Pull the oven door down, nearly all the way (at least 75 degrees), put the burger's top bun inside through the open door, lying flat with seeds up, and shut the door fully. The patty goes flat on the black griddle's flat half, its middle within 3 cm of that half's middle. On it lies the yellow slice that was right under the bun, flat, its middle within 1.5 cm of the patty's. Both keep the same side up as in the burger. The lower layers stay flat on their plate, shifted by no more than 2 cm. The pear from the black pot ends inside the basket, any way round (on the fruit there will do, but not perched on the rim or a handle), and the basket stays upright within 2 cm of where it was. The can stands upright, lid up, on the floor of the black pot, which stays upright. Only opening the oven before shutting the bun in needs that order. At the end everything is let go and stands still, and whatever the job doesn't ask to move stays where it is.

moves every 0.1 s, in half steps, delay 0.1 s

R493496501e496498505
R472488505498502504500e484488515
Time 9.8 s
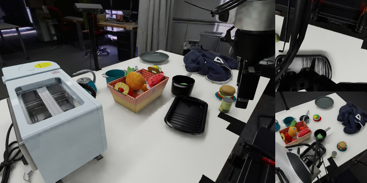C531 R563550332519598506451514414088e646448264

R436474511494504508500e463478534
R395460518489508515500e437464557
R353450528485512519500e408454581
R320448539479514521500e382450605
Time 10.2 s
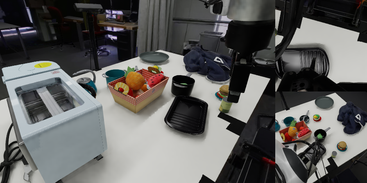C531 R553545333512599504449509415088e640445269

R294452552477518522500e356452624
R272462566475520522500e334462638
R260474578475524522500e318478646
R252490587473526521500e310498649
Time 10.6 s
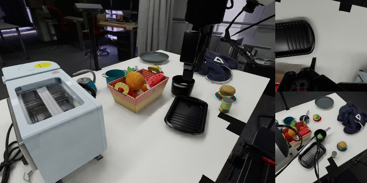C531 R523536341498600494442494419088e623441283

R252506592473526521500e307520645
R260520593476526520500e311542636
R274534593479524517500e321560623
R294542587482524516500e337572608
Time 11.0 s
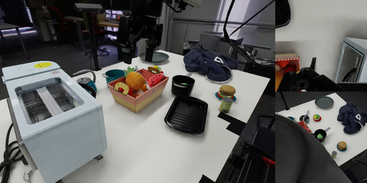C531 R490537353485597483434477428088e600443300

R318546578484522515500e358576591
R345544566488518512500e379576573
R378538552491516509500e405566556
R413524537493512506500e433550537
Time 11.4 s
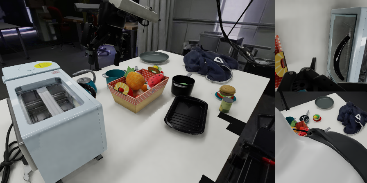C531 R468544363477595479430468436088e583451312

R444512521496508505500e460532521
R468502512497506503500
R482498505
R490496502
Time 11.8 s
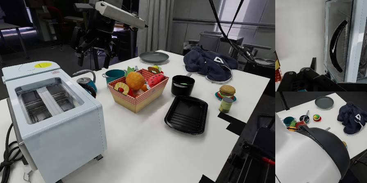C531 R462546365475594478429466438088e577455315

R493500501
R496502500
R496502500
hold
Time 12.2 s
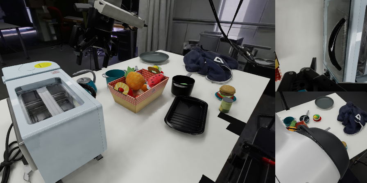C531 R461545366474594478429466439088e577456315

hold
hold
hold
hold
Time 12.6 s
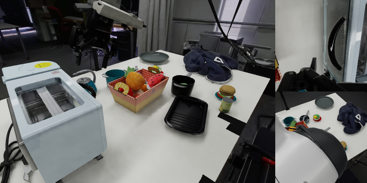C531 R461545366474594478428466439088e576456315

hold
hold
hold
R501518498500500500460
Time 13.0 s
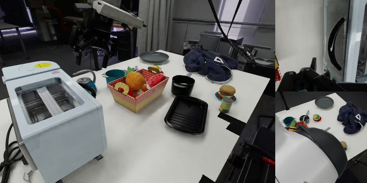C531 R461545366474594478428466439088e576456315

R499534497500500500460
R496558498500500500460
R495574498502500501460
R490578498504500502469
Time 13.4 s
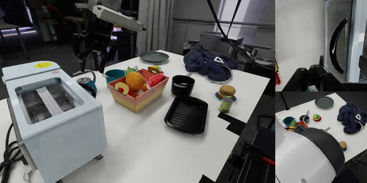C531 R461549365475594477428466440060e575457316

R491574496503498503479
R491562491505498504489
R491552491504498506500
R499540497504498506500
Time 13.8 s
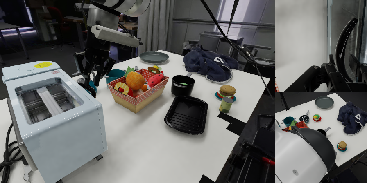C531 R459561365476594477427467441033e571461318

R508530501504496506500
R520524514505496504500
R530520520503496503500
R535518525503498503500
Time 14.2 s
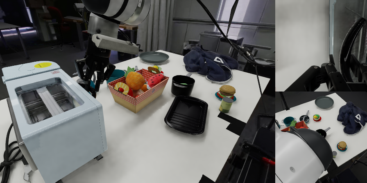C531 R460565365476594477427467441033e570462318

R536520527502498505500
R532514521504498506500
R527508514505496504500
R522482505505496504500
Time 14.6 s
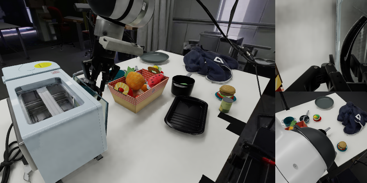C531 R463567369475594476427466441033e571462319

R518458499505496504500
R523444493505496504500
R530436487
R541448472502498501500
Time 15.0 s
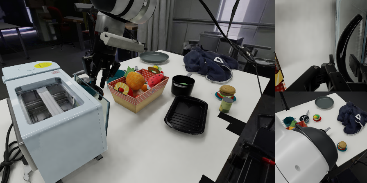C531 R463561369474594477428465440033e573460318

R548464458
R558480436500500500500
R563488419499502502500
R564490406
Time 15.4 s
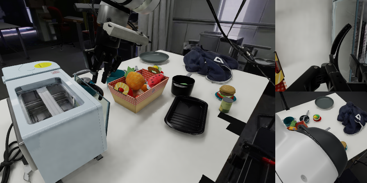C531 R466557365474594476428465440033e577456315

R566488403502504505500
R563488410502506505500
R561490418502506505500
R550502433505504504500
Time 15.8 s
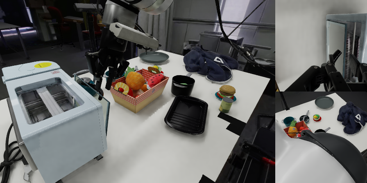C531 R473556351473593474427463442033e584450309

R540514446505504504500
R525530459505504502500
R513544466505502502500
R512542479505504504500
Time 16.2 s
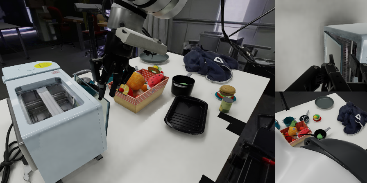C531 R475558345472593475427462443033e587447306

R509538489502504505500
R525532507500510509500
R538528522499514513500
R556534536496522518500
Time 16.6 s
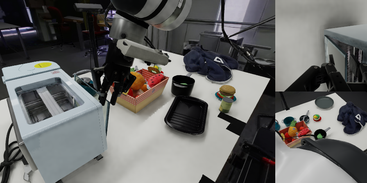C531 R476563343470592474425460447033e586448306

R569540547495528522500
R575548547496532524506
R577552544495534526506
R572558535497536527511
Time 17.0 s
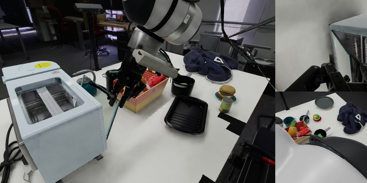C531 R482570350455586474423448463036e587448308

R566564530499538526506
R556572526502538525509
R550580520502536525505
R542580515503526517500
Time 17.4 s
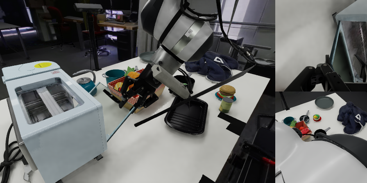C531 R489580356434574483428432485049e587449312

R536576512505518509500
R527560508505510502500
R521546503
R528526502
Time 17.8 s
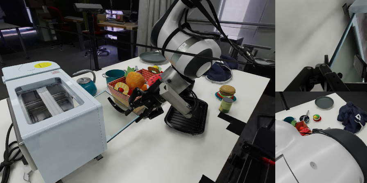C531 R492590358430570489430429492049e584452316

R540512505
R550498507
R559490505
R561464501
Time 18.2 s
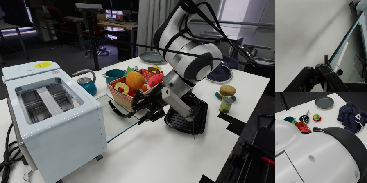C531 R495592360430571490430429492049e584452317

R561440497
R570400496503494499500
R579372496
R592354505501498498539
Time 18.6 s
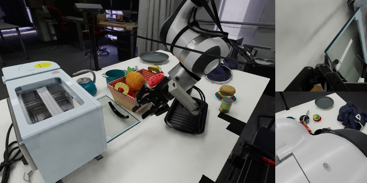C531 R499586362429570490431429491049e589449314

R604346508503498497539
R589390497502500496536
R568436485502500496526
R549480474500498496516
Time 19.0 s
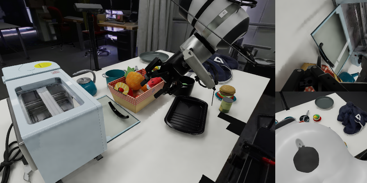C531 R507565367428569490431428491077e602442304

R538504475501496494507
R532512482501496494500
R529510485501498494500
R525504489
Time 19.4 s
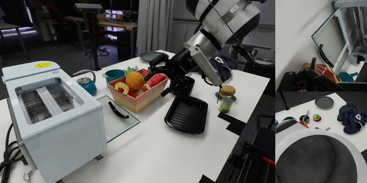C531 R510564365429570490431428491088e606441301

R516496494
R508492497
R503492499
hold
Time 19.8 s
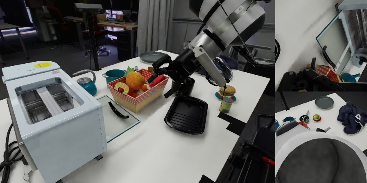C531 R513564364430571489430429490088e607441300

hold
R499504502
R498506504
R498506504
R498504504
R498504504
R498504504
R498504504
R498504504
R497504501
R497502501
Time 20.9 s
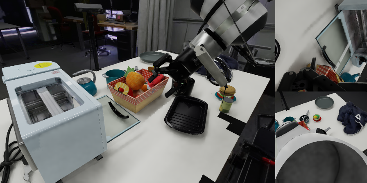C531 R513564363430571490430429490088e608440299

R497502503
R497500503
R497498503
R497498503
R497498503
R498498505e499500502
R503500512504500502500e498500504
R510502522507502503500e499502506
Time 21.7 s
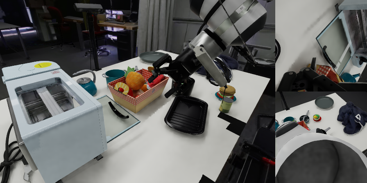C531 R513564364430571490430430490088e608440299

R519506535511502505500e500502511
R531508549515502507500e501502513
R541512560518504508500e499502517
R548514568523504508500e500504520
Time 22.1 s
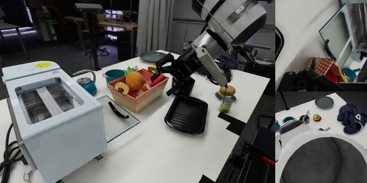C531 R517565370429570495431429488088e608441301

R558516577525506507500e499504522
R568518583529506504500e501504522
R578520590531508503500e500504524
R590522593535508500500e502504525
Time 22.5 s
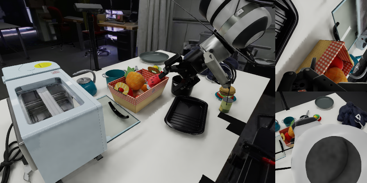C531 R526568382428569507432429482088e608441304

R599522596538510498500e502504525
R610524596540510494500e502506525
R618526593542510490500e504506526
R627526588542510486500e504506526
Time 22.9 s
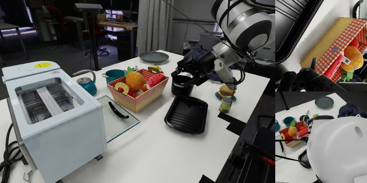C531 R542571396430567524428435473088e608442307

R634526583541510481500e505506524
R638526578540512479500e503506523
R641524571538512475500e504506521
R645524563537510473500e502506521
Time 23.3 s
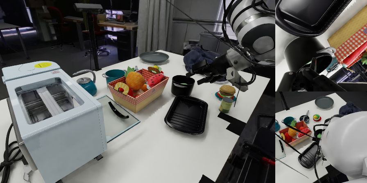C531 R563576408439567542421448468088e609443311

R643522554534510469500e501506518
R638520545531508466500e502504516
R631518535527508464500e501504513
R626514528525508465500e501504512
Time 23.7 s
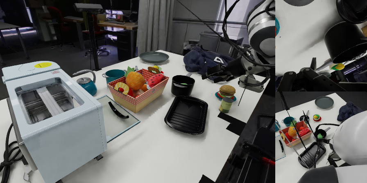C531 R586579415453568556412466467088e610444314

R619512523522506466500e501504512
R611508517519506467500e502504510
R600506512516504470500e501502507
R586504508512504473500e502502505
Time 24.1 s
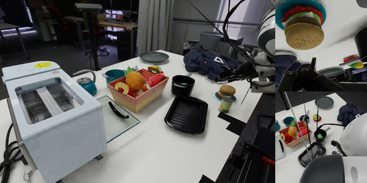C531 R603582418466569564407483468088e610444316

R572502506511504476500e500502504
R555500505509502480500e501500503
R536498503507500485500e502500501
R521496503505500489500e501500498
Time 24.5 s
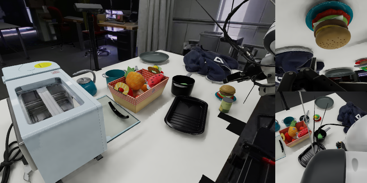C531 R612582418473569567405492470088e610444317

R512494503503500493500
R507494503502500495500
R506492505502498495500
R506492505
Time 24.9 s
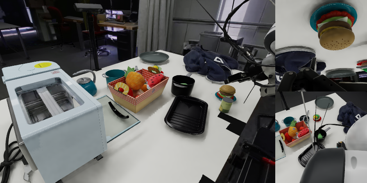C531 R613583418474569567405493470088e610445317

R507492503
R505494502
R502496501
hold
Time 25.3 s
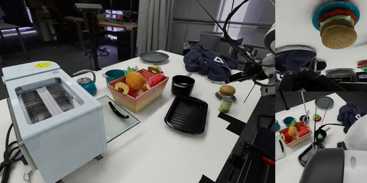C531 R614582419475570567405496469088e610445317

hold
hold
hold
hold
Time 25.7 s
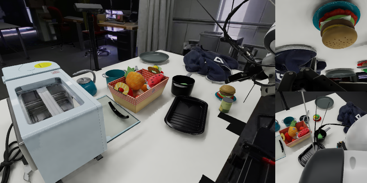C531 R614582419475569568405496469088e610445317

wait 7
R499510502
R498522504498500499500
R495540506495498496500
R493556510494496495500
R492564514493494492500
R491566516491494491500
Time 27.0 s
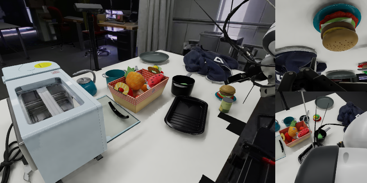C531 R614584419476570567405497469088e608446319

R493558515493496492500
R494550513494496495500
R493538510
R494530508
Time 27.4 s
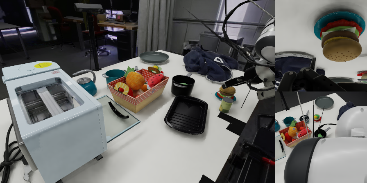C531 R614590420478573564406502466088e602449324

R493522506
R494520504
R492518503
R492520503
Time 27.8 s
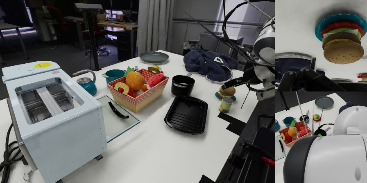C531 R613591420478574564406502465088e601450325

R495518502
R497516501
R501510503497500501460
R502504501500500500460
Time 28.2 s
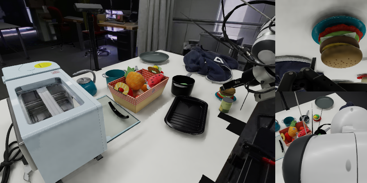C531 R612593420477574563406500466087e599451326

R504498502500500500460
R502496501500500500460
R503496499500500500460
R500496496500500500460
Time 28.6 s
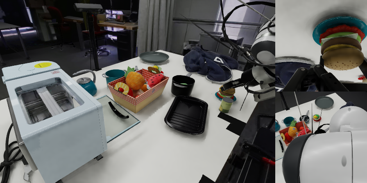C531 R613594421477574563406500466063e599451327

R499470497504502506460
R497444497506506511460
R497406497504502506490
R500376491500500500490
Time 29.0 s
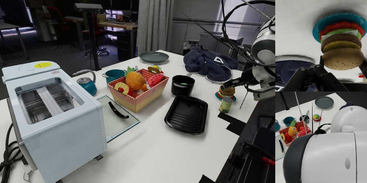C531 R613590422477573564406499467063e602449324

R488364483499498497490
R472360479500498500490
R471400478
R474442475
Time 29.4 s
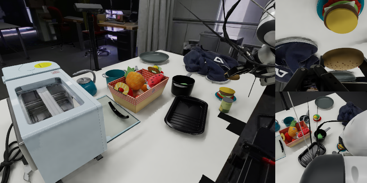C531 R613574423479574564406501467063e611444315

R482480472
R488500473
R491506476
R490506478
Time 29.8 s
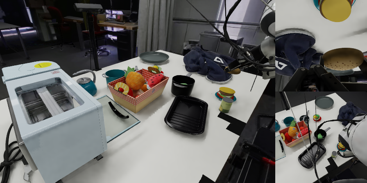C531 R611569422477573564406500467063e617442309

R492502483
R494498489
R498496495
R503496499
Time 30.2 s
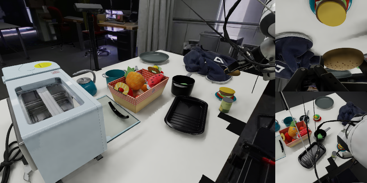C531 R610570419477574563406500466063e617442309

R504498502
R504500502
hold
hold
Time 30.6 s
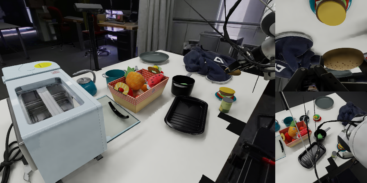C531 R610569419477574563406499466063e618441308

hold
R490498508501496498490e494502504
R461486528506484496490e485502509
R411468556512468497490e471504515
R348450583521448498490e454508525
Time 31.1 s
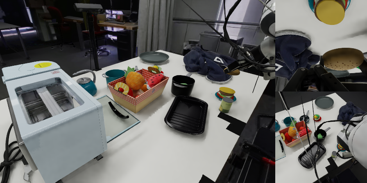C531 R607568420475573563408501462063e617441308

R282440592525430498490e433514536
R222444580523414497490e413520546
R286474555515436496490e423520544
R255488527511428494490e412526550
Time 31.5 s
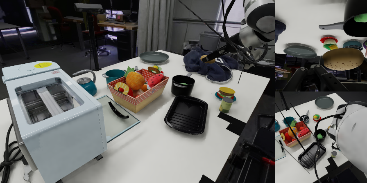C531 R576556430451565559427508432063e612442309

R212500490509412495490e404534553
R277508489505432498490e422530546
R246516451502422496490e414536549
R219530397498406495490e407544550
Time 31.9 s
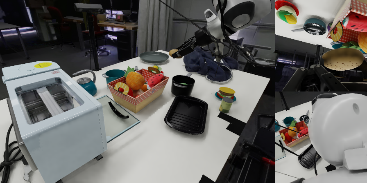C531 R533551427431563536465515407063e602445313

R284532415495428496490e426538543
R274542378490420493490e418544544
R278552336486412492490e416550545
R334548372487432494490e431544541
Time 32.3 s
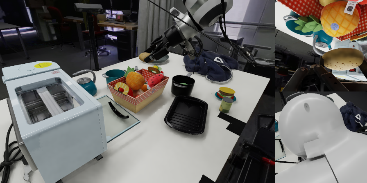C531 R497552405424565501511515402063e593448316

R340554349484430491490e427548539
R360556329483426488490e427552539
R370556312482422485490e428554538
R389554323482430485490e432554535
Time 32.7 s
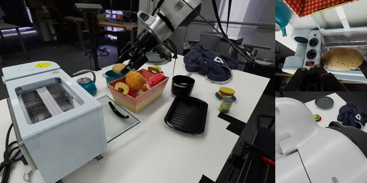C531 R478555382432568474544510411063e586452318

R420548356483444488490e441550533
R450542407484462491490e455542532
R474536455485480493490e467534529
R489528486486492496490
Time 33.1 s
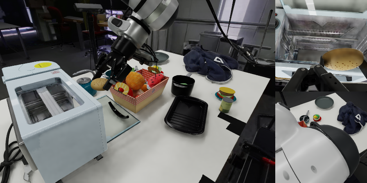C531 R466558360447571454569504428063e579456319

R495524498488498497490
R497522497488498497490
R496522494488498497490
R496524494488498497490
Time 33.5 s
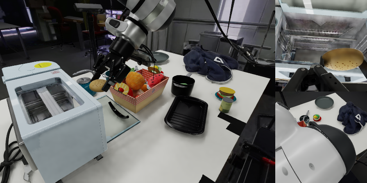C531 R465559360448571452570503429063e578457320

R495522498490500498490
R494516499494500499490
R495508498
R495498498
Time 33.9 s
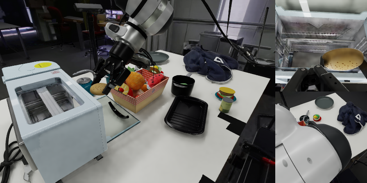C531 R465562360449570449570500429063e577459322

R497494497
R499492497
R501494498
R503496497
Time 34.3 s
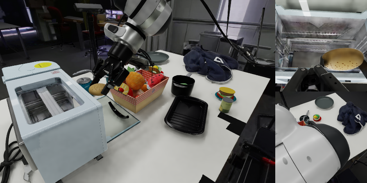C531 R464562359449569449570500429063e576459323

R503496497
R503496497
R503496497
R503496497
R503498497
R503498497
R503500497
R505502498
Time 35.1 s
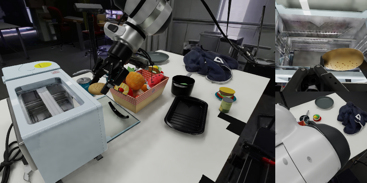C531 R464561359449569449570500429063e577459323

R505502498
R503502499
hold
hold
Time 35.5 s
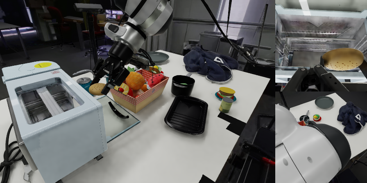C531 R465561359449569449570499429063e577459322

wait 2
R491514496
R483528490503498499490
R467552481503498497490
R452572474506496496490
R443588470506496496490
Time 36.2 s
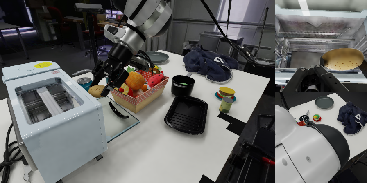C531 R464565356450570449571499429063e575460322

R436594471508494497490
R431590478507496499490
R429584481504496500490
R430576484
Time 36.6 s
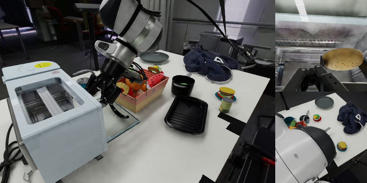C531 R459575350453572449572498430063e570464323

R432572485502498505490
R434568486
R437566485501498507490
R443558490
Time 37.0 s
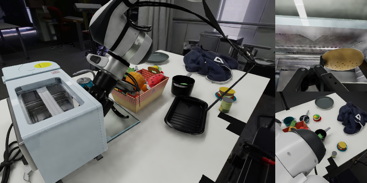C531 R452584346453571449572498431063e565470324

R450554493499500506490
R458544501
R465538504
R471530506
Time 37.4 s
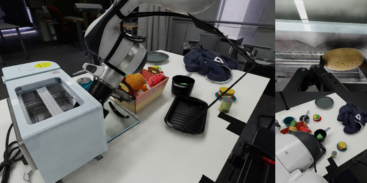C531 R449590343452570448572498431063e561475325

R474522508
R474518508
R477516507
R477516507503498503525
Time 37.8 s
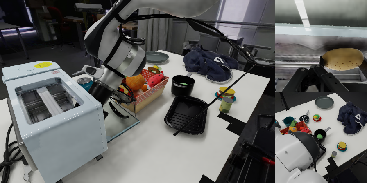C531 R448591344451570448572498430063e560476325

R480516504501498503525
R485512504501498503525
R492508503501500503517
R502488505503500499508
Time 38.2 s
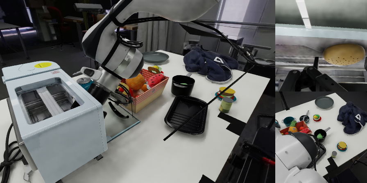C531 R445593344450569448572500431084e559478326

R511468509
R528446519504500495500
R548430530505500494500
R569414538504500491500
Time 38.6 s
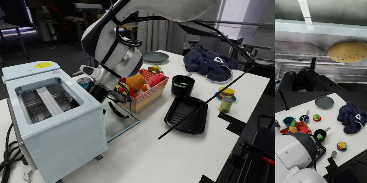C531 R444591347449570449572502431088e560478326

R587406535500500489500
R603400525495504487500
R614400514489508486500
R618410496485514484500
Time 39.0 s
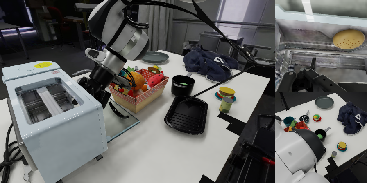C531 R451577355448571452570503429088e566470325

R617422483482518485500
R619436464479524484500
R620444449475530482500
R617452441473534483500
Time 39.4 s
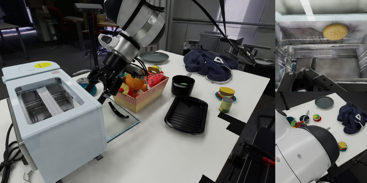C531 R462568356447569452562494422088e574460321

R610458440473534483500
R601466447476532485500
R579474461483524488500
R570478466487520490500
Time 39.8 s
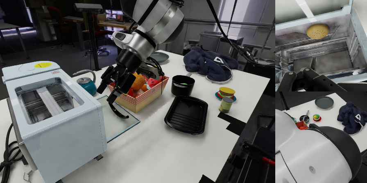C531 R471564350444567452552483416088e581454317

R562480471489518491500
R559480472489518491500
R555480475491516491500
R552480477492514494500
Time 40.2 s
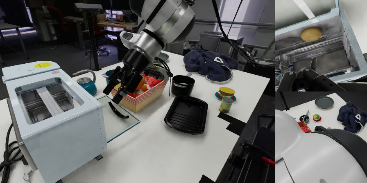C531 R475563348442566453545477414088e585451314

R549482478492514494500
R549482478492514494500
R547482478492514494500
R541484481494512495500
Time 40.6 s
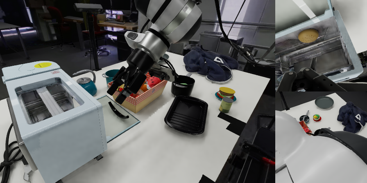C531 R478562346441566453540474412088e587449312

R538484484494508495500
R533486486495506496500
R530488487495506496500
R529488489497504497500
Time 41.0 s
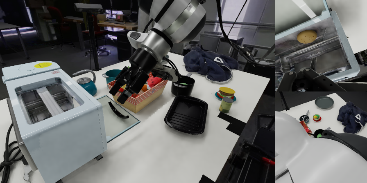C531 R479562346440566454538473412088e589448311

R529488489497504497500
R526488490
R519490493
R511494494
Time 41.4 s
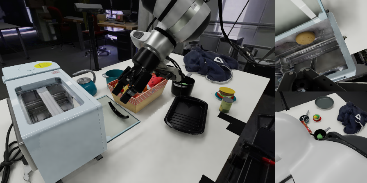C531 R482560344440566454536471411088e591447310

R505500498
hold
R497506503
R497506503
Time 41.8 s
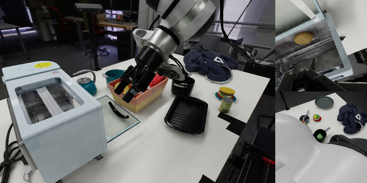C531 R484560344440566454536471411088e593446309

R497504503
R497504503
R497504503
R497504503
R497504503
R496504505
R494502504
R494500504
R494500504
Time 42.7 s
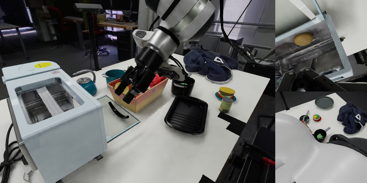C531 R484560344441566454536471411088e592446309

hold
hold
hold
hold
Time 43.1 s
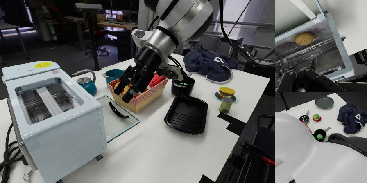C531 R483560344440566454536471411088e592446309

hold
R500500500496504498500e501500498
R500506504492514494500e500500500
R500516511483530490500e497502501
R500526520472548485500e494502504
R504538526463564481500e493504506
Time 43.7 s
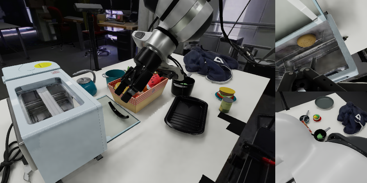C531 R483561346439566456528466410088e591447310

R513550530453576477500e491504505
R523558532446586473500e491504505
R533564535443594472500e492504503
R542568534441598471500e492504503
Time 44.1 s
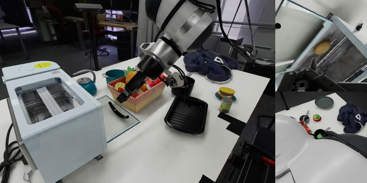C531 R484570352431565467482442421088e589448311

R550568529441596471500e495504502
R556566526442592474500e495502502
R558562517445586475500e496502500
R556554512453576479500e496502498
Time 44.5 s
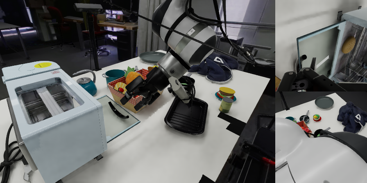C531 R491580358429568481443429459088e587449313

R550544507462562483500e499500497
R538530499473544488500e500498496
R524516495484528493500e502496495
R515506491491516496500
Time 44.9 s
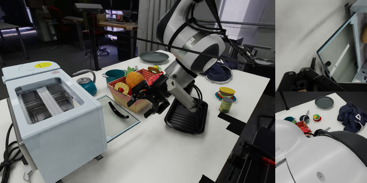C531 R496586360430570488431429484088e586450313

R510500492496510498500
R509500489498506499500
R508500488
R508500488
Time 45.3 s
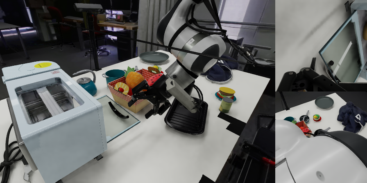C531 R496586361430571489430429488088e586450314

R508500488
R506496492
R504494495
R503492499
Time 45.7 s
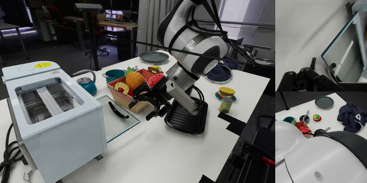C531 R497587359431571489430430490088e586450313

R503492499
R502494501
hold
hold
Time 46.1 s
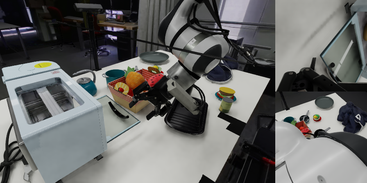C531 R497586359430571490430429490088e587449313

hold
hold
hold
R489512500
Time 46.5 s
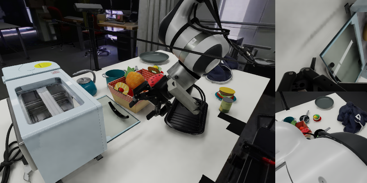C531 R497586359430571490430429490088e587449312

R477524498
R467534496
R455544497
R447548500
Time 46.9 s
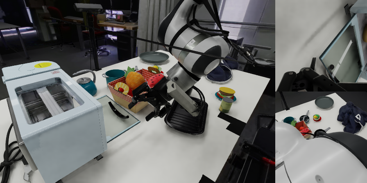C531 R495587357430570490431429490088e585450313

R446550504
R452544509
R458538510
R468528512
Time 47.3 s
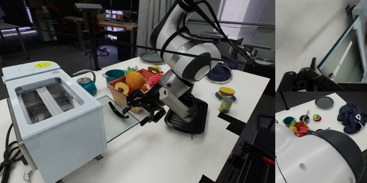C531 R490592356430570489430429489088e581453315

R476522513
R480500511
R481480509
R475454502500498500500
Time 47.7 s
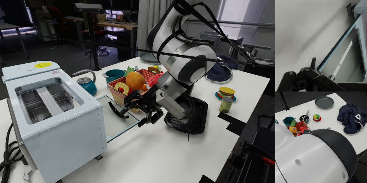C531 R489592357430571489430429489088e580454315

R473430492499494502500
R463404479498484505500
R456384467495476511500
R444374453493468515500
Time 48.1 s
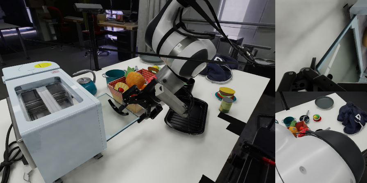C531 R487585357431571487431430484088e583451313

R439376441490464517500
R438388434488462517500
R436402434487460514500
R428418437490468508500
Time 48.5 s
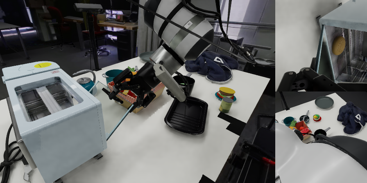C531 R480570350429565474440424475088e588447309

R421430442491478505500
R423446447493486501500
R426458451494492499500
R439470461494496499500
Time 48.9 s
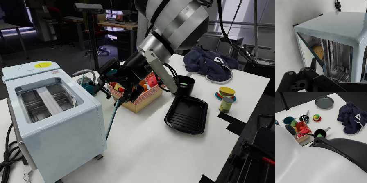C531 R471560341430562465446422470088e589447307

R451482473
R458492481
R462498483
R463502485
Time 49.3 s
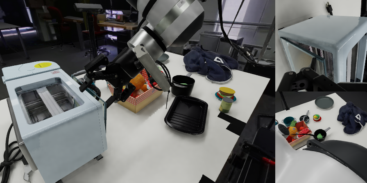C531 R465556336430561463447421469088e588447306

R465504486
R468506492
R475508497495502496500
R478510501495502496500
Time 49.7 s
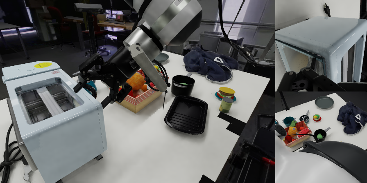C531 R463555333430561463447421469088e588447305

R479510504
R480512504
R480512504
R491506509
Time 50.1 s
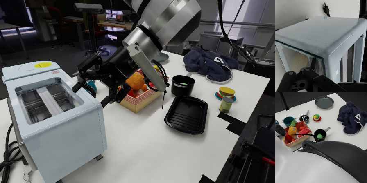C531 R463555334430561463447421470088e588447305

R502500514
R511488518
R520480524
R524458524
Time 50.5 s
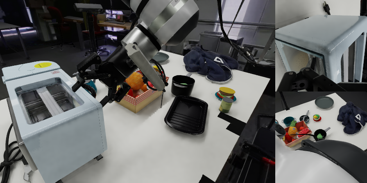C531 R462555335430562464446421471088e587447306

R528438519
R535410520497496501479
R543392522497496501479
R539416516496498500483
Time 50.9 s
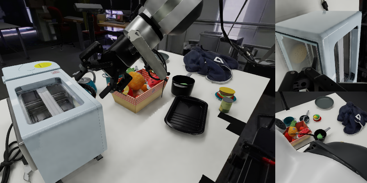C531 R464547339430562464446422470080e591446305

R534446507496498498493
R528480497
R526502492495496496500
R525508489495496496500
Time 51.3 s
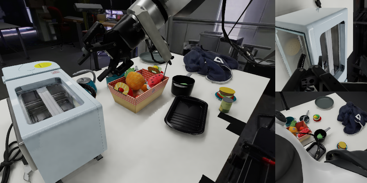C531 R465538342429561465447421470068e596443302

R524508491495496496500
R520502496
R516498498
R510494498
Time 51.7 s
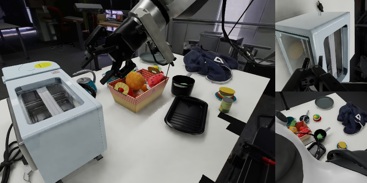C531 R468540341431562463445421471068e596443302

R505494498
R502496496
hold
hold
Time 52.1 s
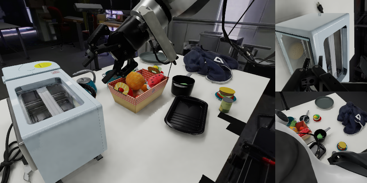C531 R469539341431562462446421471068e597443302

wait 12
R498502504
R502504510e497502503
R512516527504502495500e497502507
R529530557508504488500e493504515
R550548593514506480500e492506523
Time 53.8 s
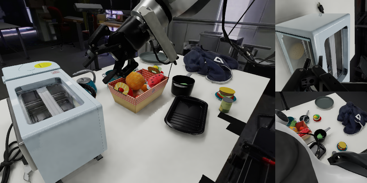C531 R470540342432564463444423470068e597443303

R571564624516508474500e490510533
R590574651518510469500e488512541
R608582670521512463500e487516549
R623586683523512460500e486518555
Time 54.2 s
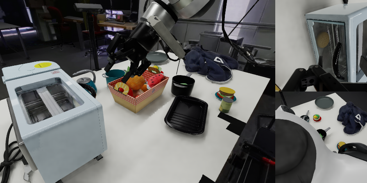C531 R482549358441575471433434466068e597444306

R640586691523512458500e488520560
R654584693522514455500e491524564
R667582690522514455500e496524566
R673576680522514455500e500526568
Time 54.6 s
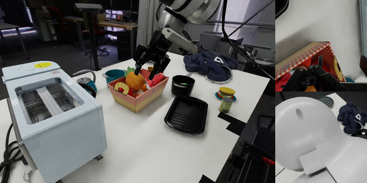C531 R506562386459590484418456463068e597446314

R675570667522512457500e503526565
R671562650520512461500e507526562
R662552633517510464500e509524557
R646544614515510467500e512522551
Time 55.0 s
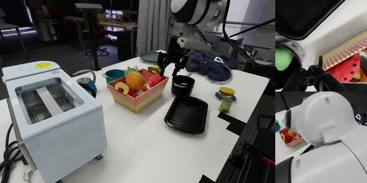C531 R535573410481598496408481465068e598449322

R625534596512508473500e511520544
R595526576509506480500e509518537
R561518554508504488500e505514527
R530510536505502494500e501510518
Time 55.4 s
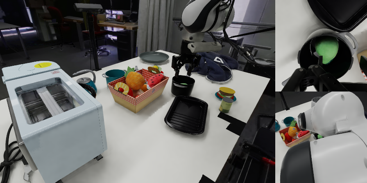C531 R555578422496600502405497468068e600451327

R510506522
R500502515
R501502513
R499502513
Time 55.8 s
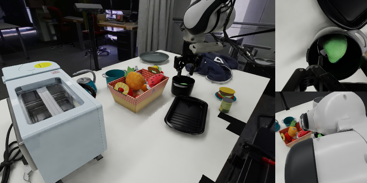C531 R558578424498600504405499469068e601452329

R500504511
R500504509
R502504505
R503502503
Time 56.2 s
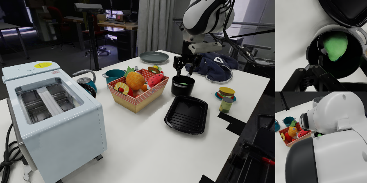C531 R558579426498600504405499469068e600452329

hold
hold
hold
hold
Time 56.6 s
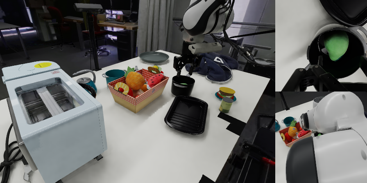C531 R558579426498600504405500469068e600453330

hold
R500504500500490500500
R499510502501482498500
R498520504501468498500
R498530505501458498500
R497538507499454497500
R496540509498454499500
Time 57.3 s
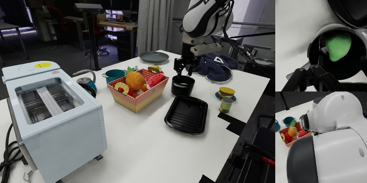C531 R558582426499600505411502454068e600454331

R496550509496464500500
R494558508494472499500
R495558506494482499500
R493556506494488499500
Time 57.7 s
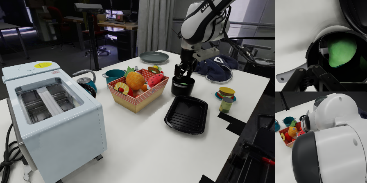C531 R559590427500600502419502441068e598457336

R493544506496492500500
R493532506496494500500
R494518504
R494508504
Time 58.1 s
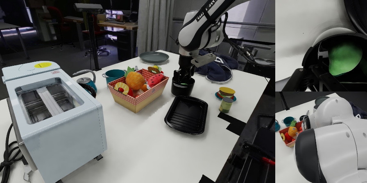C531 R558595427501600501420501440068e597460339

R495502502
hold
hold
hold
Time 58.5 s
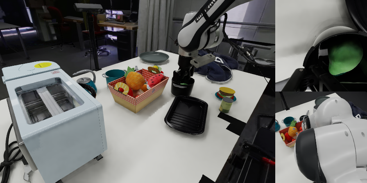C531 R558596428501600501420501440068e597461340

R499502497498496504460
R499502497499498502460
R501502498499500502460
R499502497499500502460
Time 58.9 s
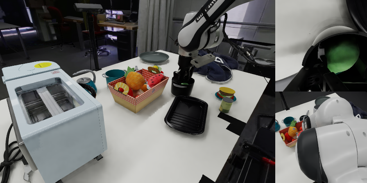C531 R558596428501600500421501439051e597461340

R499502497499500502460
R499500497499500502460
R498500499500502500460
hold
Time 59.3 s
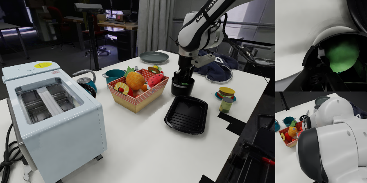C531 R558596428500600500421500438047e598461340

hold
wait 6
R501486492
R506470487504500502490
R509446484505500502490
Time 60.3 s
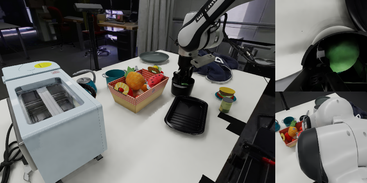C531 R557596427500600500421500439047e598460340

R511422481509500504490
R511392481508500501490
R514372480
R509358484496500498490
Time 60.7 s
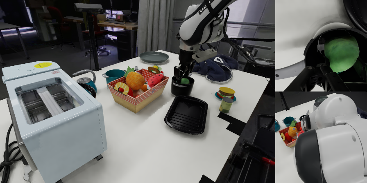C531 R557587428498600504421501439047e599457336

R507354490491500496490
R505394494491500496490
R503436497495498498490
R504476495
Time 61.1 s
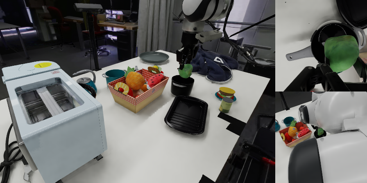C531 R557568428499600502420501440047e602451328

R505496494
R505500494
R505498494
R504498495
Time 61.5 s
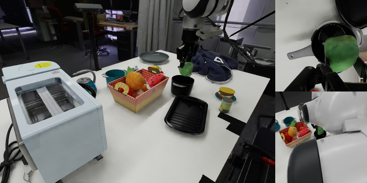C531 R557567428500600501420500440047e602451328

R503496499
R502496501
R502496501
R502496501
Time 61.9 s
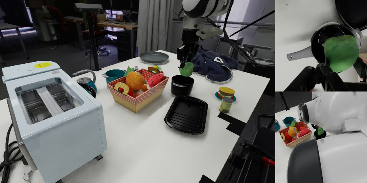C531 R557567427500600500421500439047e602451328

hold
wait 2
R484480502
R466460502500496500490
R439436503502494501490
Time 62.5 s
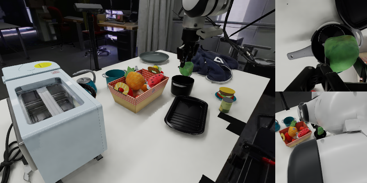C531 R556565428500600500421500438047e602451327

R420420503502492501490
R408422504502492501490
R404430505503492499490
R403450506503494499490
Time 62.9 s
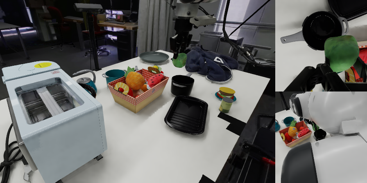C531 R544553428499600501426499433047e600451327

R403470511503494499490
R402494517503494499490
R402512522503496497490
R403524524502496496490
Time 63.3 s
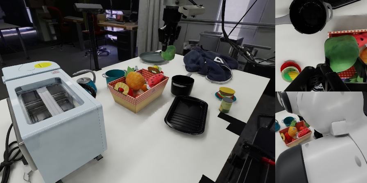C531 R531547427497600501429499429047e597452328

R403530524504496495490
R407536526504496495490
R410540525504496495490
R422550522504496495490
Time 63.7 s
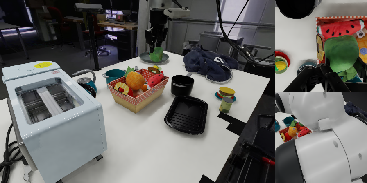C531 R516550428496600501433498426047e590458333

R433556522504498495490
R452570520504500495490
R464580521504502495490
R476592520506502496490
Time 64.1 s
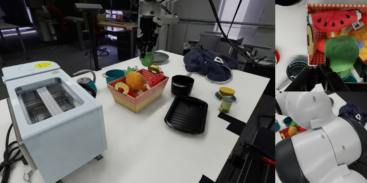C531 R508558429497600500435498424047e585464338

R482600520507504499490
R487600518505504498490
R492598514504504495490
R495584511502504495490
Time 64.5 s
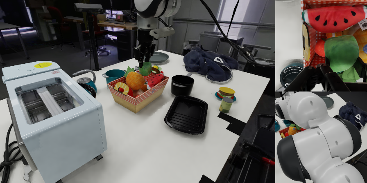C531 R507571429497600499435498424047e583469341

R494570513502504495490
R492552514504504495490
R491540516506504496490
R492530514506504496490
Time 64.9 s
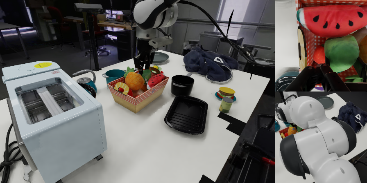C531 R507578429499600497435497424047e581473344

R493522515508504497490
R493518515508504497514
R494516513508504497514
R494516513508504497514
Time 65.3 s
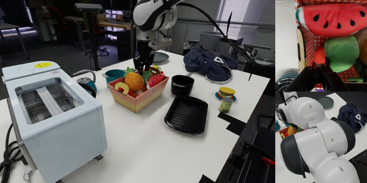C531 R507580429499600497435497424050e581474344

R494516513508504497507
R493486510507502499500
R495456506509502500500
R499424502504502500500
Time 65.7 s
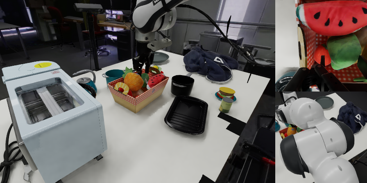C531 R506580431499600499434499425060e581474344

R508400497501502498500
R534382483497500497508
R557370471495500496508
R553404469495500498506
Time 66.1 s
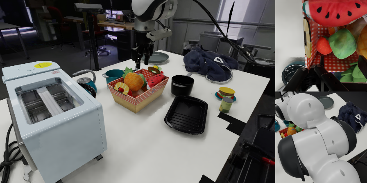C531 R506568432499600502434501425065e582471342

R542440471
R531478470494498499500
R522500471494498499500
R519506472494496499500
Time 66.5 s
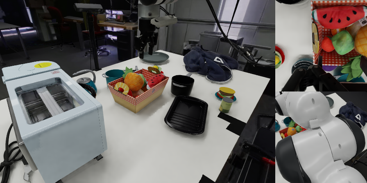C531 R509557432500600503433502426068e584466339

R516502474494498499500
R514496480
R511492485
R509492491
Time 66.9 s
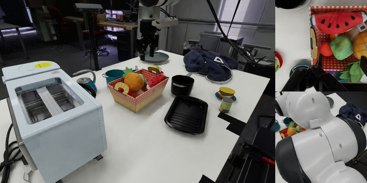C531 R511559430501600501433501425068e585465338

R505494494
hold
hold
R497504501
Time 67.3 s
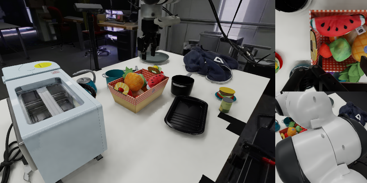C531 R512557428500600500434500425068e586463337

R497504503
R495502502
R495502502
R495502502
R495502502
R495502502
R496502505
R496502505
R496502505
R496502505
R496500505
R496500505
R496498505
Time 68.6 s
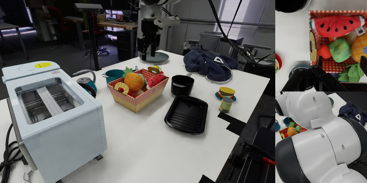C531 R512558428500600500434500425068e586464337

hold
hold
hold
hold
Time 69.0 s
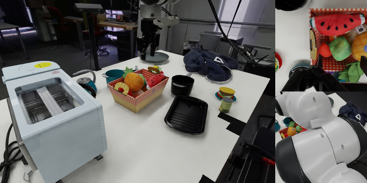C531 R511558429500600500434500425068e586464338

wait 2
R509502500e503496497
R523506502e511488494
R549512503e523478488
R582520502502502501500e536466479
R617530498e552450468
R646532487505502502500e565434453
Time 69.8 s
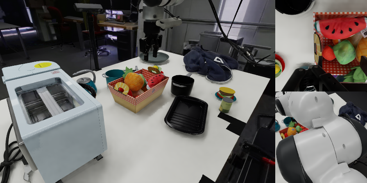C531 R517560430501600499433500426068e587463338

R670534469507502503500e575422435
R690536450507504503500e582416421
R701538429509506504500e586414407
R709540408509506504500e585416396
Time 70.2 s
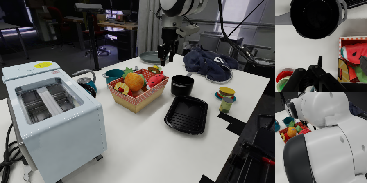C531 R539567431502600501431501427068e595457334

R709540388508506506500e582420386
R703540372508508506500e577426379
R691538360511508505500e572434375
R672536354511508505500e564444373
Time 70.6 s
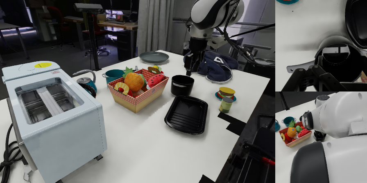C531 R569575421501600502428502431068e605448324

R651532351511506505500e554452375
R627526360511506505500e545460382
R603518375511506505500e535468393
R577510397510504502500e529476408
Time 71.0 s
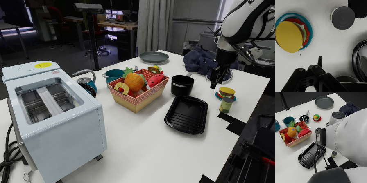C531 R591583403500600504425502434068e612443313

R553500423510502502500e521482424
R531494450510500502500e516488441
R518490471510498502500
R512488483508498501500
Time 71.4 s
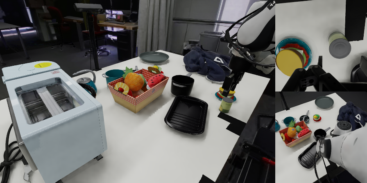C531 R599585393500600505423503436068e615441306

R508490486507498503500
R509490489505498502500
R508490488505498502500
R507492490506498501500
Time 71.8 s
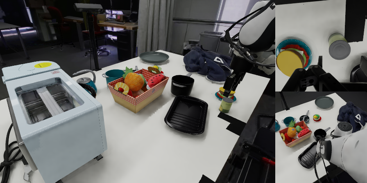C531 R599584393499600506423503436068e615441304

R504492491
R501496494
R501498498
hold
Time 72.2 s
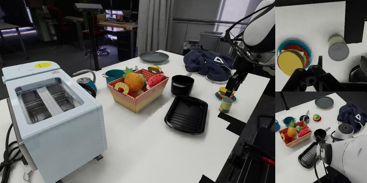C531 R600583391499600508424504435068e616440302

hold
R500502504
R500502504
R500502504
R500502504
R500502504
R500502504
R500502504
R500502504
R500502504
R501502503
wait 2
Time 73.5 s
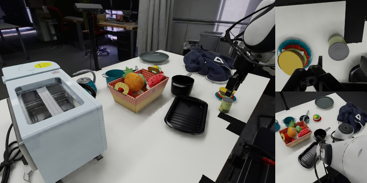C531 R600583391499600508424504435068e616440301

hold
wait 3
R500512500497502501500
R500524500494502499500
R500536500492502499500
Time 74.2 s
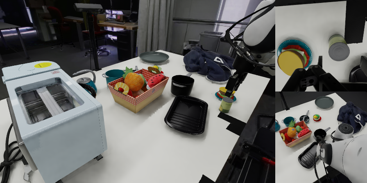C531 R600584391499600508424504435068e616440303

R499542502492502499500
R499540502492502499500
R498532504
R498526505496502500500
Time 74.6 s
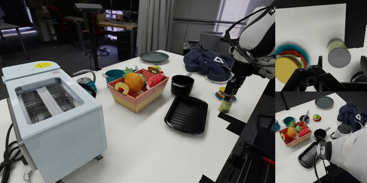C531 R600590391500600503424502435068e615442308

R498522505
R498520504497502501500
R498518504
R498518504497502501500
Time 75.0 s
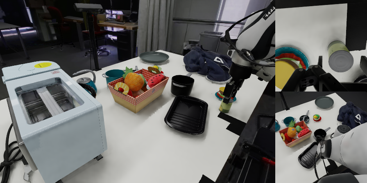C531 R600592391500600501424501435068e614443312

R497516503
R497512503
R497508503
R497504503
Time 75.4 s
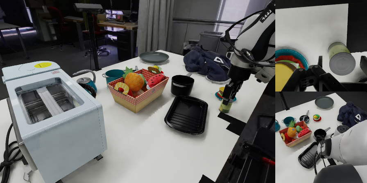C531 R600594391501600500424500435068e613443314

R497502503
hold
hold
hold
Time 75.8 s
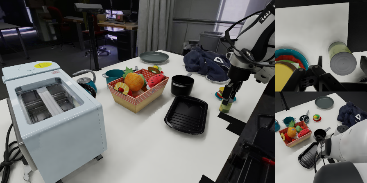C531 R600595391500600500423500436068e613443315

hold
hold
R498500499498498499460
R498500499498498499460
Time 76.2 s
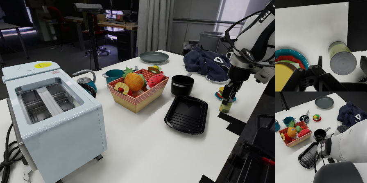C531 R600595391500600500423500436066e613444315

R498500499498498499460
R498500499498498499460
R498500499498498499460
R499500497498500499460
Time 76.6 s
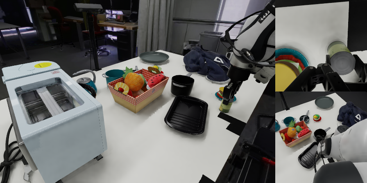C531 R600595392500600501424500436044e613444315

R499484497502500501460
R499466497506500501490
R496442498508500501490
R496422500508500501490
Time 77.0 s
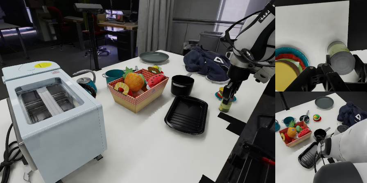C531 R600594392500600501424501435044e613443314

R490400498500500500490
R485388500494500499490
R487410499494500499490
R492442499
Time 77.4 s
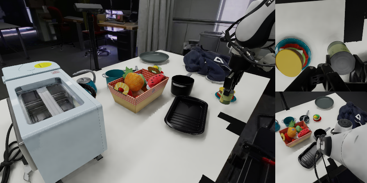C531 R598580394499600500424500434044e615441305

R499472493
R500490489
R502496490
R501494492
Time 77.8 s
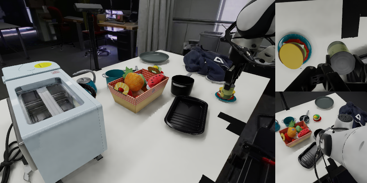C531 R597578394500600500425500434044e615440302

R501494494
R501494494
R500494496
R500496496
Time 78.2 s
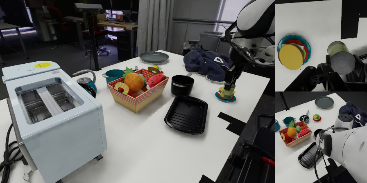C531 R597577394500600499424499435044e616440302

R500498496
R502500496
R502502496
R502502496
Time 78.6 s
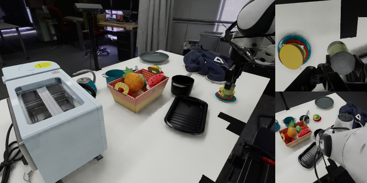C531 R597577393500600500424499435044e616440301

hold
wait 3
R487486514
R475472526
R453454545503500499490
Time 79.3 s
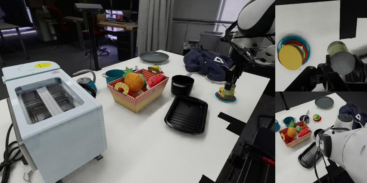C531 R597576393500600500424499435044e616440301

R438440560
R429442569
R428448573500500500490
R445470559
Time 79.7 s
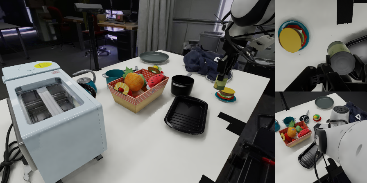C531 R588568400499600502424501435044e615440300

R446488561
R440498565496500498490
R451504555
R443510562
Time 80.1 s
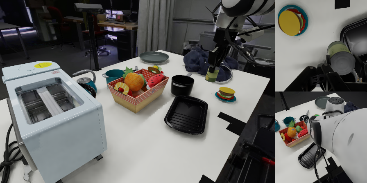C531 R581562407498600504423501436044e613441304

R439514567496500498490
R430518576499498497490
R423522582
R423528582
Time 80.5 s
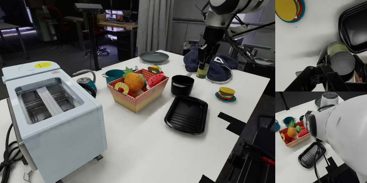C531 R571562415498600505424502436044e610443312

R426534581497500497490
R438544573
R446554566496500498490
R461570553
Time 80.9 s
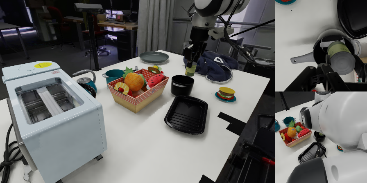C531 R561565423498600505423502436044e606447321

R469580543
R480596535
R484608530
R488612526
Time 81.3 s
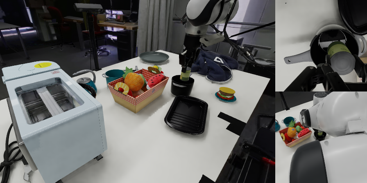C531 R559573426498600504423501436044e603451328

R490610522497498497490
R491596520495498498490
R491582520495500498490
R492564523
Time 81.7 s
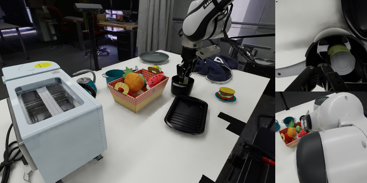C531 R558586426499600501424500436044e601455334

R492552523498500499490
R495538522
R495530520
R495524520
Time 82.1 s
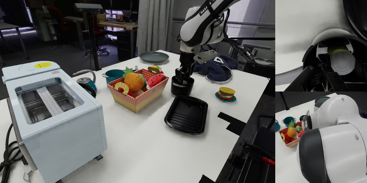C531 R558591426499600500423499436044e600458338

R496522518
R497522516501500498514
R497524516501500498513
R498522514501500498513
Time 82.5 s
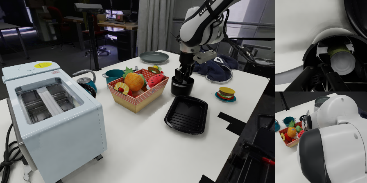C531 R558592427500600500423500436050e599459339

R497516512500500500506
R499484508502498501500
R500452504506498501500
R503414499504498500500
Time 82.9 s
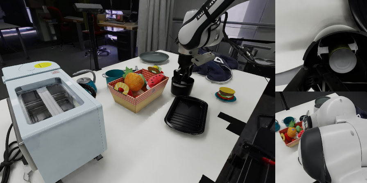C531 R557594429500600500423500436057e599460340

R506386492500500500500
R520374480
R531370475494500499500
R528406471494500499500
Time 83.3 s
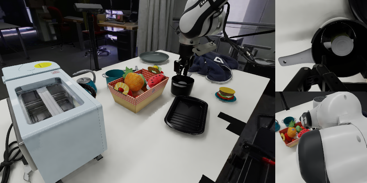C531 R558579432500600503423502436057e601456335

R522444471493498501500
R513474471493498501500
R509492471493496501500
R506496472493496501500
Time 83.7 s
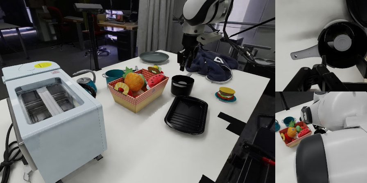C531 R560572431501600503423503437057e602453331

R506494472493496501500
R504494476495498502500
R504492482
R504492486
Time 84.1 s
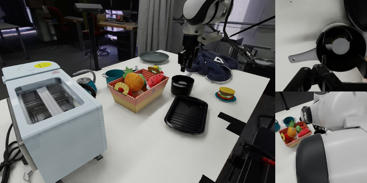C531 R560572429501600500423501436057e603453331

R502492490
R500496496
hold
hold
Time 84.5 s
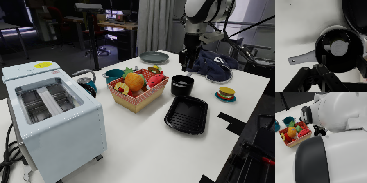C531 R561571428500600500424500436057e603452330

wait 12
R498500504
R498500504
R498498504
R498498504
R522506505e507498499
R586528504504498502500e524492495
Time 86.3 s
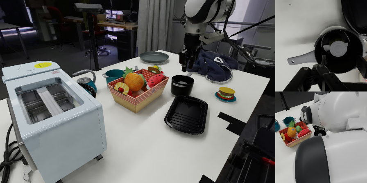C531 R561572428500600500424500436057e604452330

R671554496505496502500e545486488
R747576474508496501500e565478477
R703558464506496501500e554478474
R705550435506496501500e554472459
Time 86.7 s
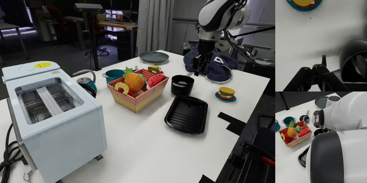C531 R589582430500600502423501436057e610451331

R676536417509494500500e544468447
R639524416509494500500e534468445
R589508430507494499500e520472450
R538494451504496500500
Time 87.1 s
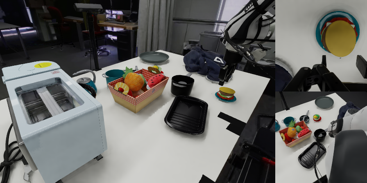C531 R611589423500600504424503436057e616450329

R503484469504496502500
R494484480
R495486482
R495488482
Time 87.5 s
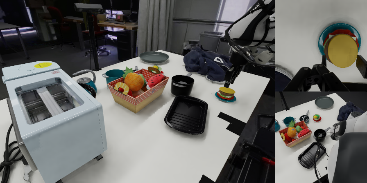C531 R614589420500600505424503435057e617448326

R497490483
R499492488
R502494495
R505498498
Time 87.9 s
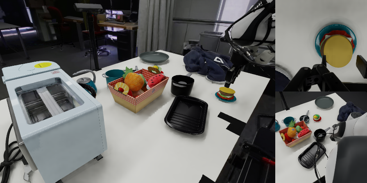C531 R613587418499600506425503434057e617447325

R504502502
R503504503
R500504504
R498504504
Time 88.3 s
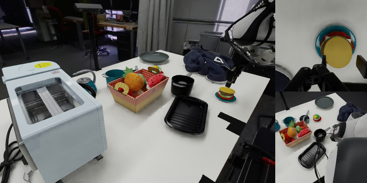C531 R614587417499600506425503434057e617447324

R498504504
R500504504
R500504504
R500504504
R500504504
R500502504
R500502504
R500500504
R500500504
R500500504
hold
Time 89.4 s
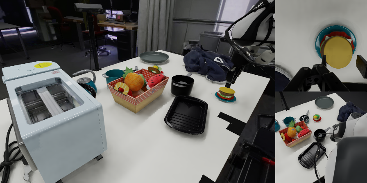C531 R614587418499600506425503434057e617447324

hold
hold
hold
hold
R501508498498500499530
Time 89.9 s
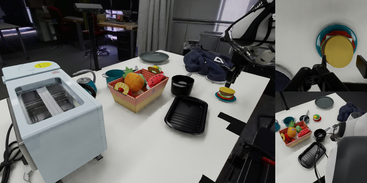C531 R614587418499600506425503434057e617447325

R500520500496498498530
R500530500496498498527
R499536502496498500516
R498538504496498498508
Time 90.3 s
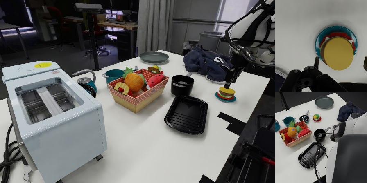C531 R614590418499600504425502434083e617448326

R499538506496498498500
R499538506496498498500
R499538506496498500500
R499532506
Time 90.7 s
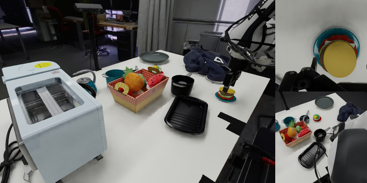C531 R614596418500600501425501434086e617451331

R499526506496498498500
R499516506
R498508504
hold
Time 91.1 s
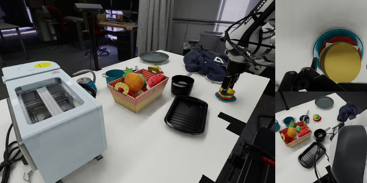C531 R614599418500600500425500434086e617453334

hold
hold
hold
R501500498500498500460
R503500499500498500460
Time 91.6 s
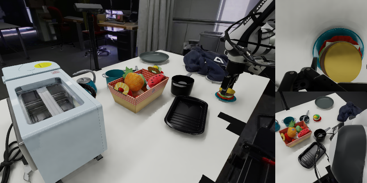C531 R613599418500600500425500434085e616453334

R503500499500498500460
R503500499500498500460
R503500499500500500460
R503500499500500500460
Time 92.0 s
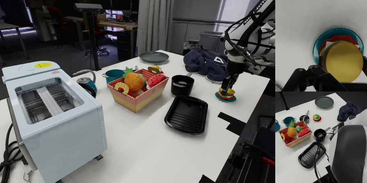C531 R613599418500600500425500433068e616453334

R503500499500500500460
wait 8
R496472498503500499490
R496444498507500499490
R486398492503500499490
R478360481498502499490
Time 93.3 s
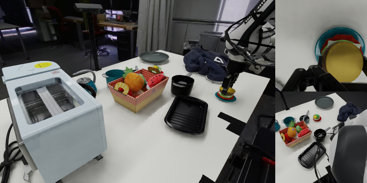C531 R614597419500600501426501433068e617452333

R478380475
R482416477
R488458479
R492488479
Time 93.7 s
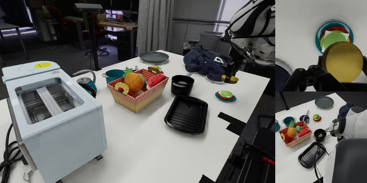C531 R612581419500600501427501432068e617447323

R493500481
R492498483
R492496488
R494494493
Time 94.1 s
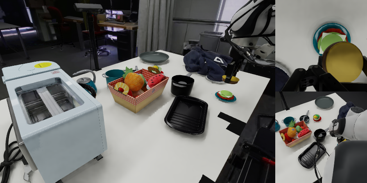C531 R611582417500600500426500433068e616446322

R498492495
R501492498
R503494499
R504498500
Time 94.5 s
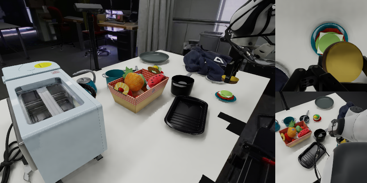C531 R611581417500600500425500434068e616446321

hold
hold
hold
hold
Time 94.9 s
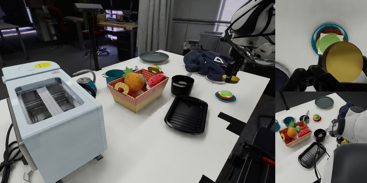C531 R611581416500600500425500434068e616446321

hold
R483502494
R468504488
R445506477502498501490
R426506469
R414504463505500502490
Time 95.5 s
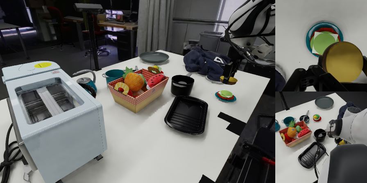C531 R605582414500600499426499433068e615445320

R410504461507500503490
R413502460508502501490
R414502461508502501490
R414502463508502501490
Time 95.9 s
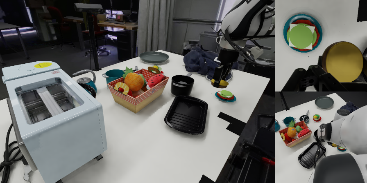C531 R591583407500600500426500432068e612444317

R415504464507502503490
R415504464507502503490
R415504466507502503490
R415504466507502503490
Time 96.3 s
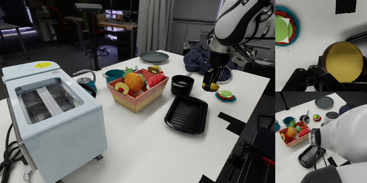C531 R578584401499600502426501432068e610444315

R413502465508502501490
R416506467508502501490
R420508468507500503490
R434520477505500502490
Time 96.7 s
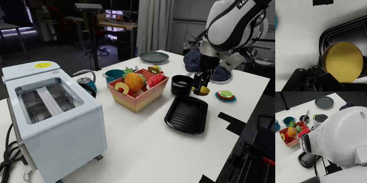C531 R565585395500600504427502432068e607444314

R447530482505502502490
R466552493
R478572501
R484586506498502504490
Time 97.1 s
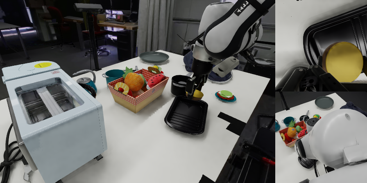C531 R560588392500600505427504432068e605445315

R489594510495502502490
R490586513493504501490
R487574518493504501490
R483556523495504502490
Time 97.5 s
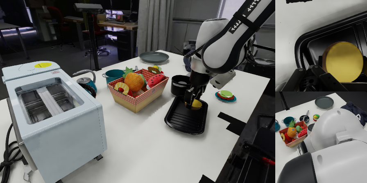C531 R561600390501600502426502432068e603448323

R483544523
R483530523
R486520522
R486512520
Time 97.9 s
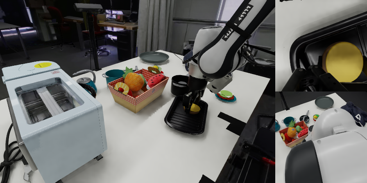C531 R560605390501600499426500433068e601451328

R487510518
R487508518502502501514
R488510517502502501512
R489510515499502502512
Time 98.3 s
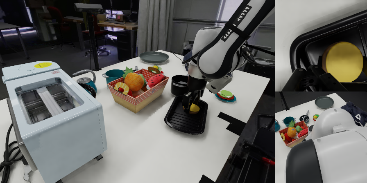C531 R560605391501600500426501433075e600452329

R491508509499500502505
R495506506
hold
hold
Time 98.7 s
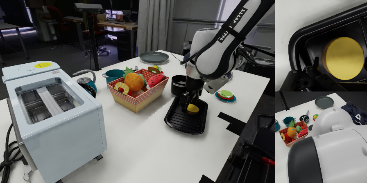C531 R559607393500600500426500433080e600453331

hold
R502496496
R502496496
R502496496
R502496496
R502496496
R502476496504500502500
R502454496508498501500
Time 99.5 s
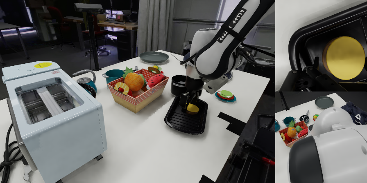C531 R558607393500600500425500433080e600453330

R502418496506498501500
R504388491
R509366484496500498508
R513354482493500497508
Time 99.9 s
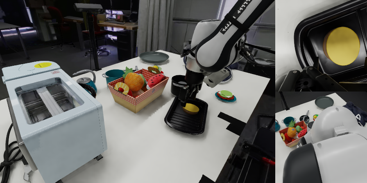C531 R557597395499600503426501433081e602450325

R514390480495500498506
R512432483
R509472484
R510498483
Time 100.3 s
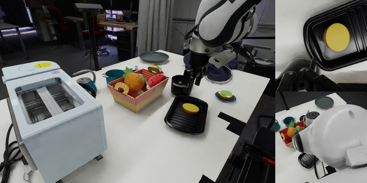C531 R557581395499600502425501433088e606444313

R509506484
R507504485
R504500491
R501498494
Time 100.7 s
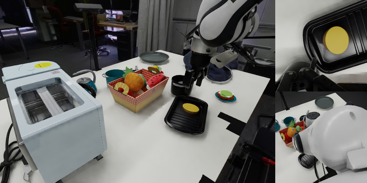C531 R558582393500600501426500433088e606444313

R501496498
R501496498
R500496500
R500496500
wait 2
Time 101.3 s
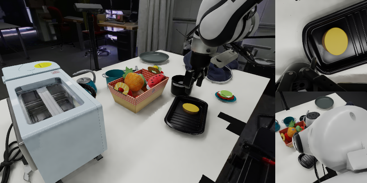C531 R558581393500600500426500433088e606443312

hold
hold
hold
hold
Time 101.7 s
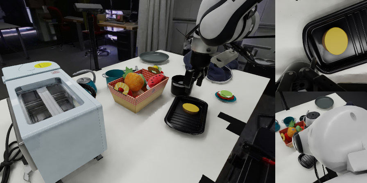C531 R558581393500600500426500433088e606443312

hold
hold
hold
hold
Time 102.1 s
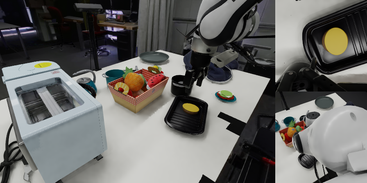C531 R559581392500600500426500433088e606443312

hold
hold
hold
hold
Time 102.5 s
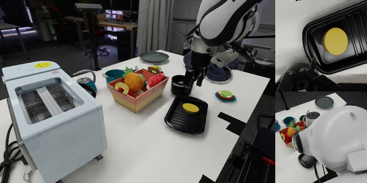C531 R559581392500600500426500433088e606443312

done
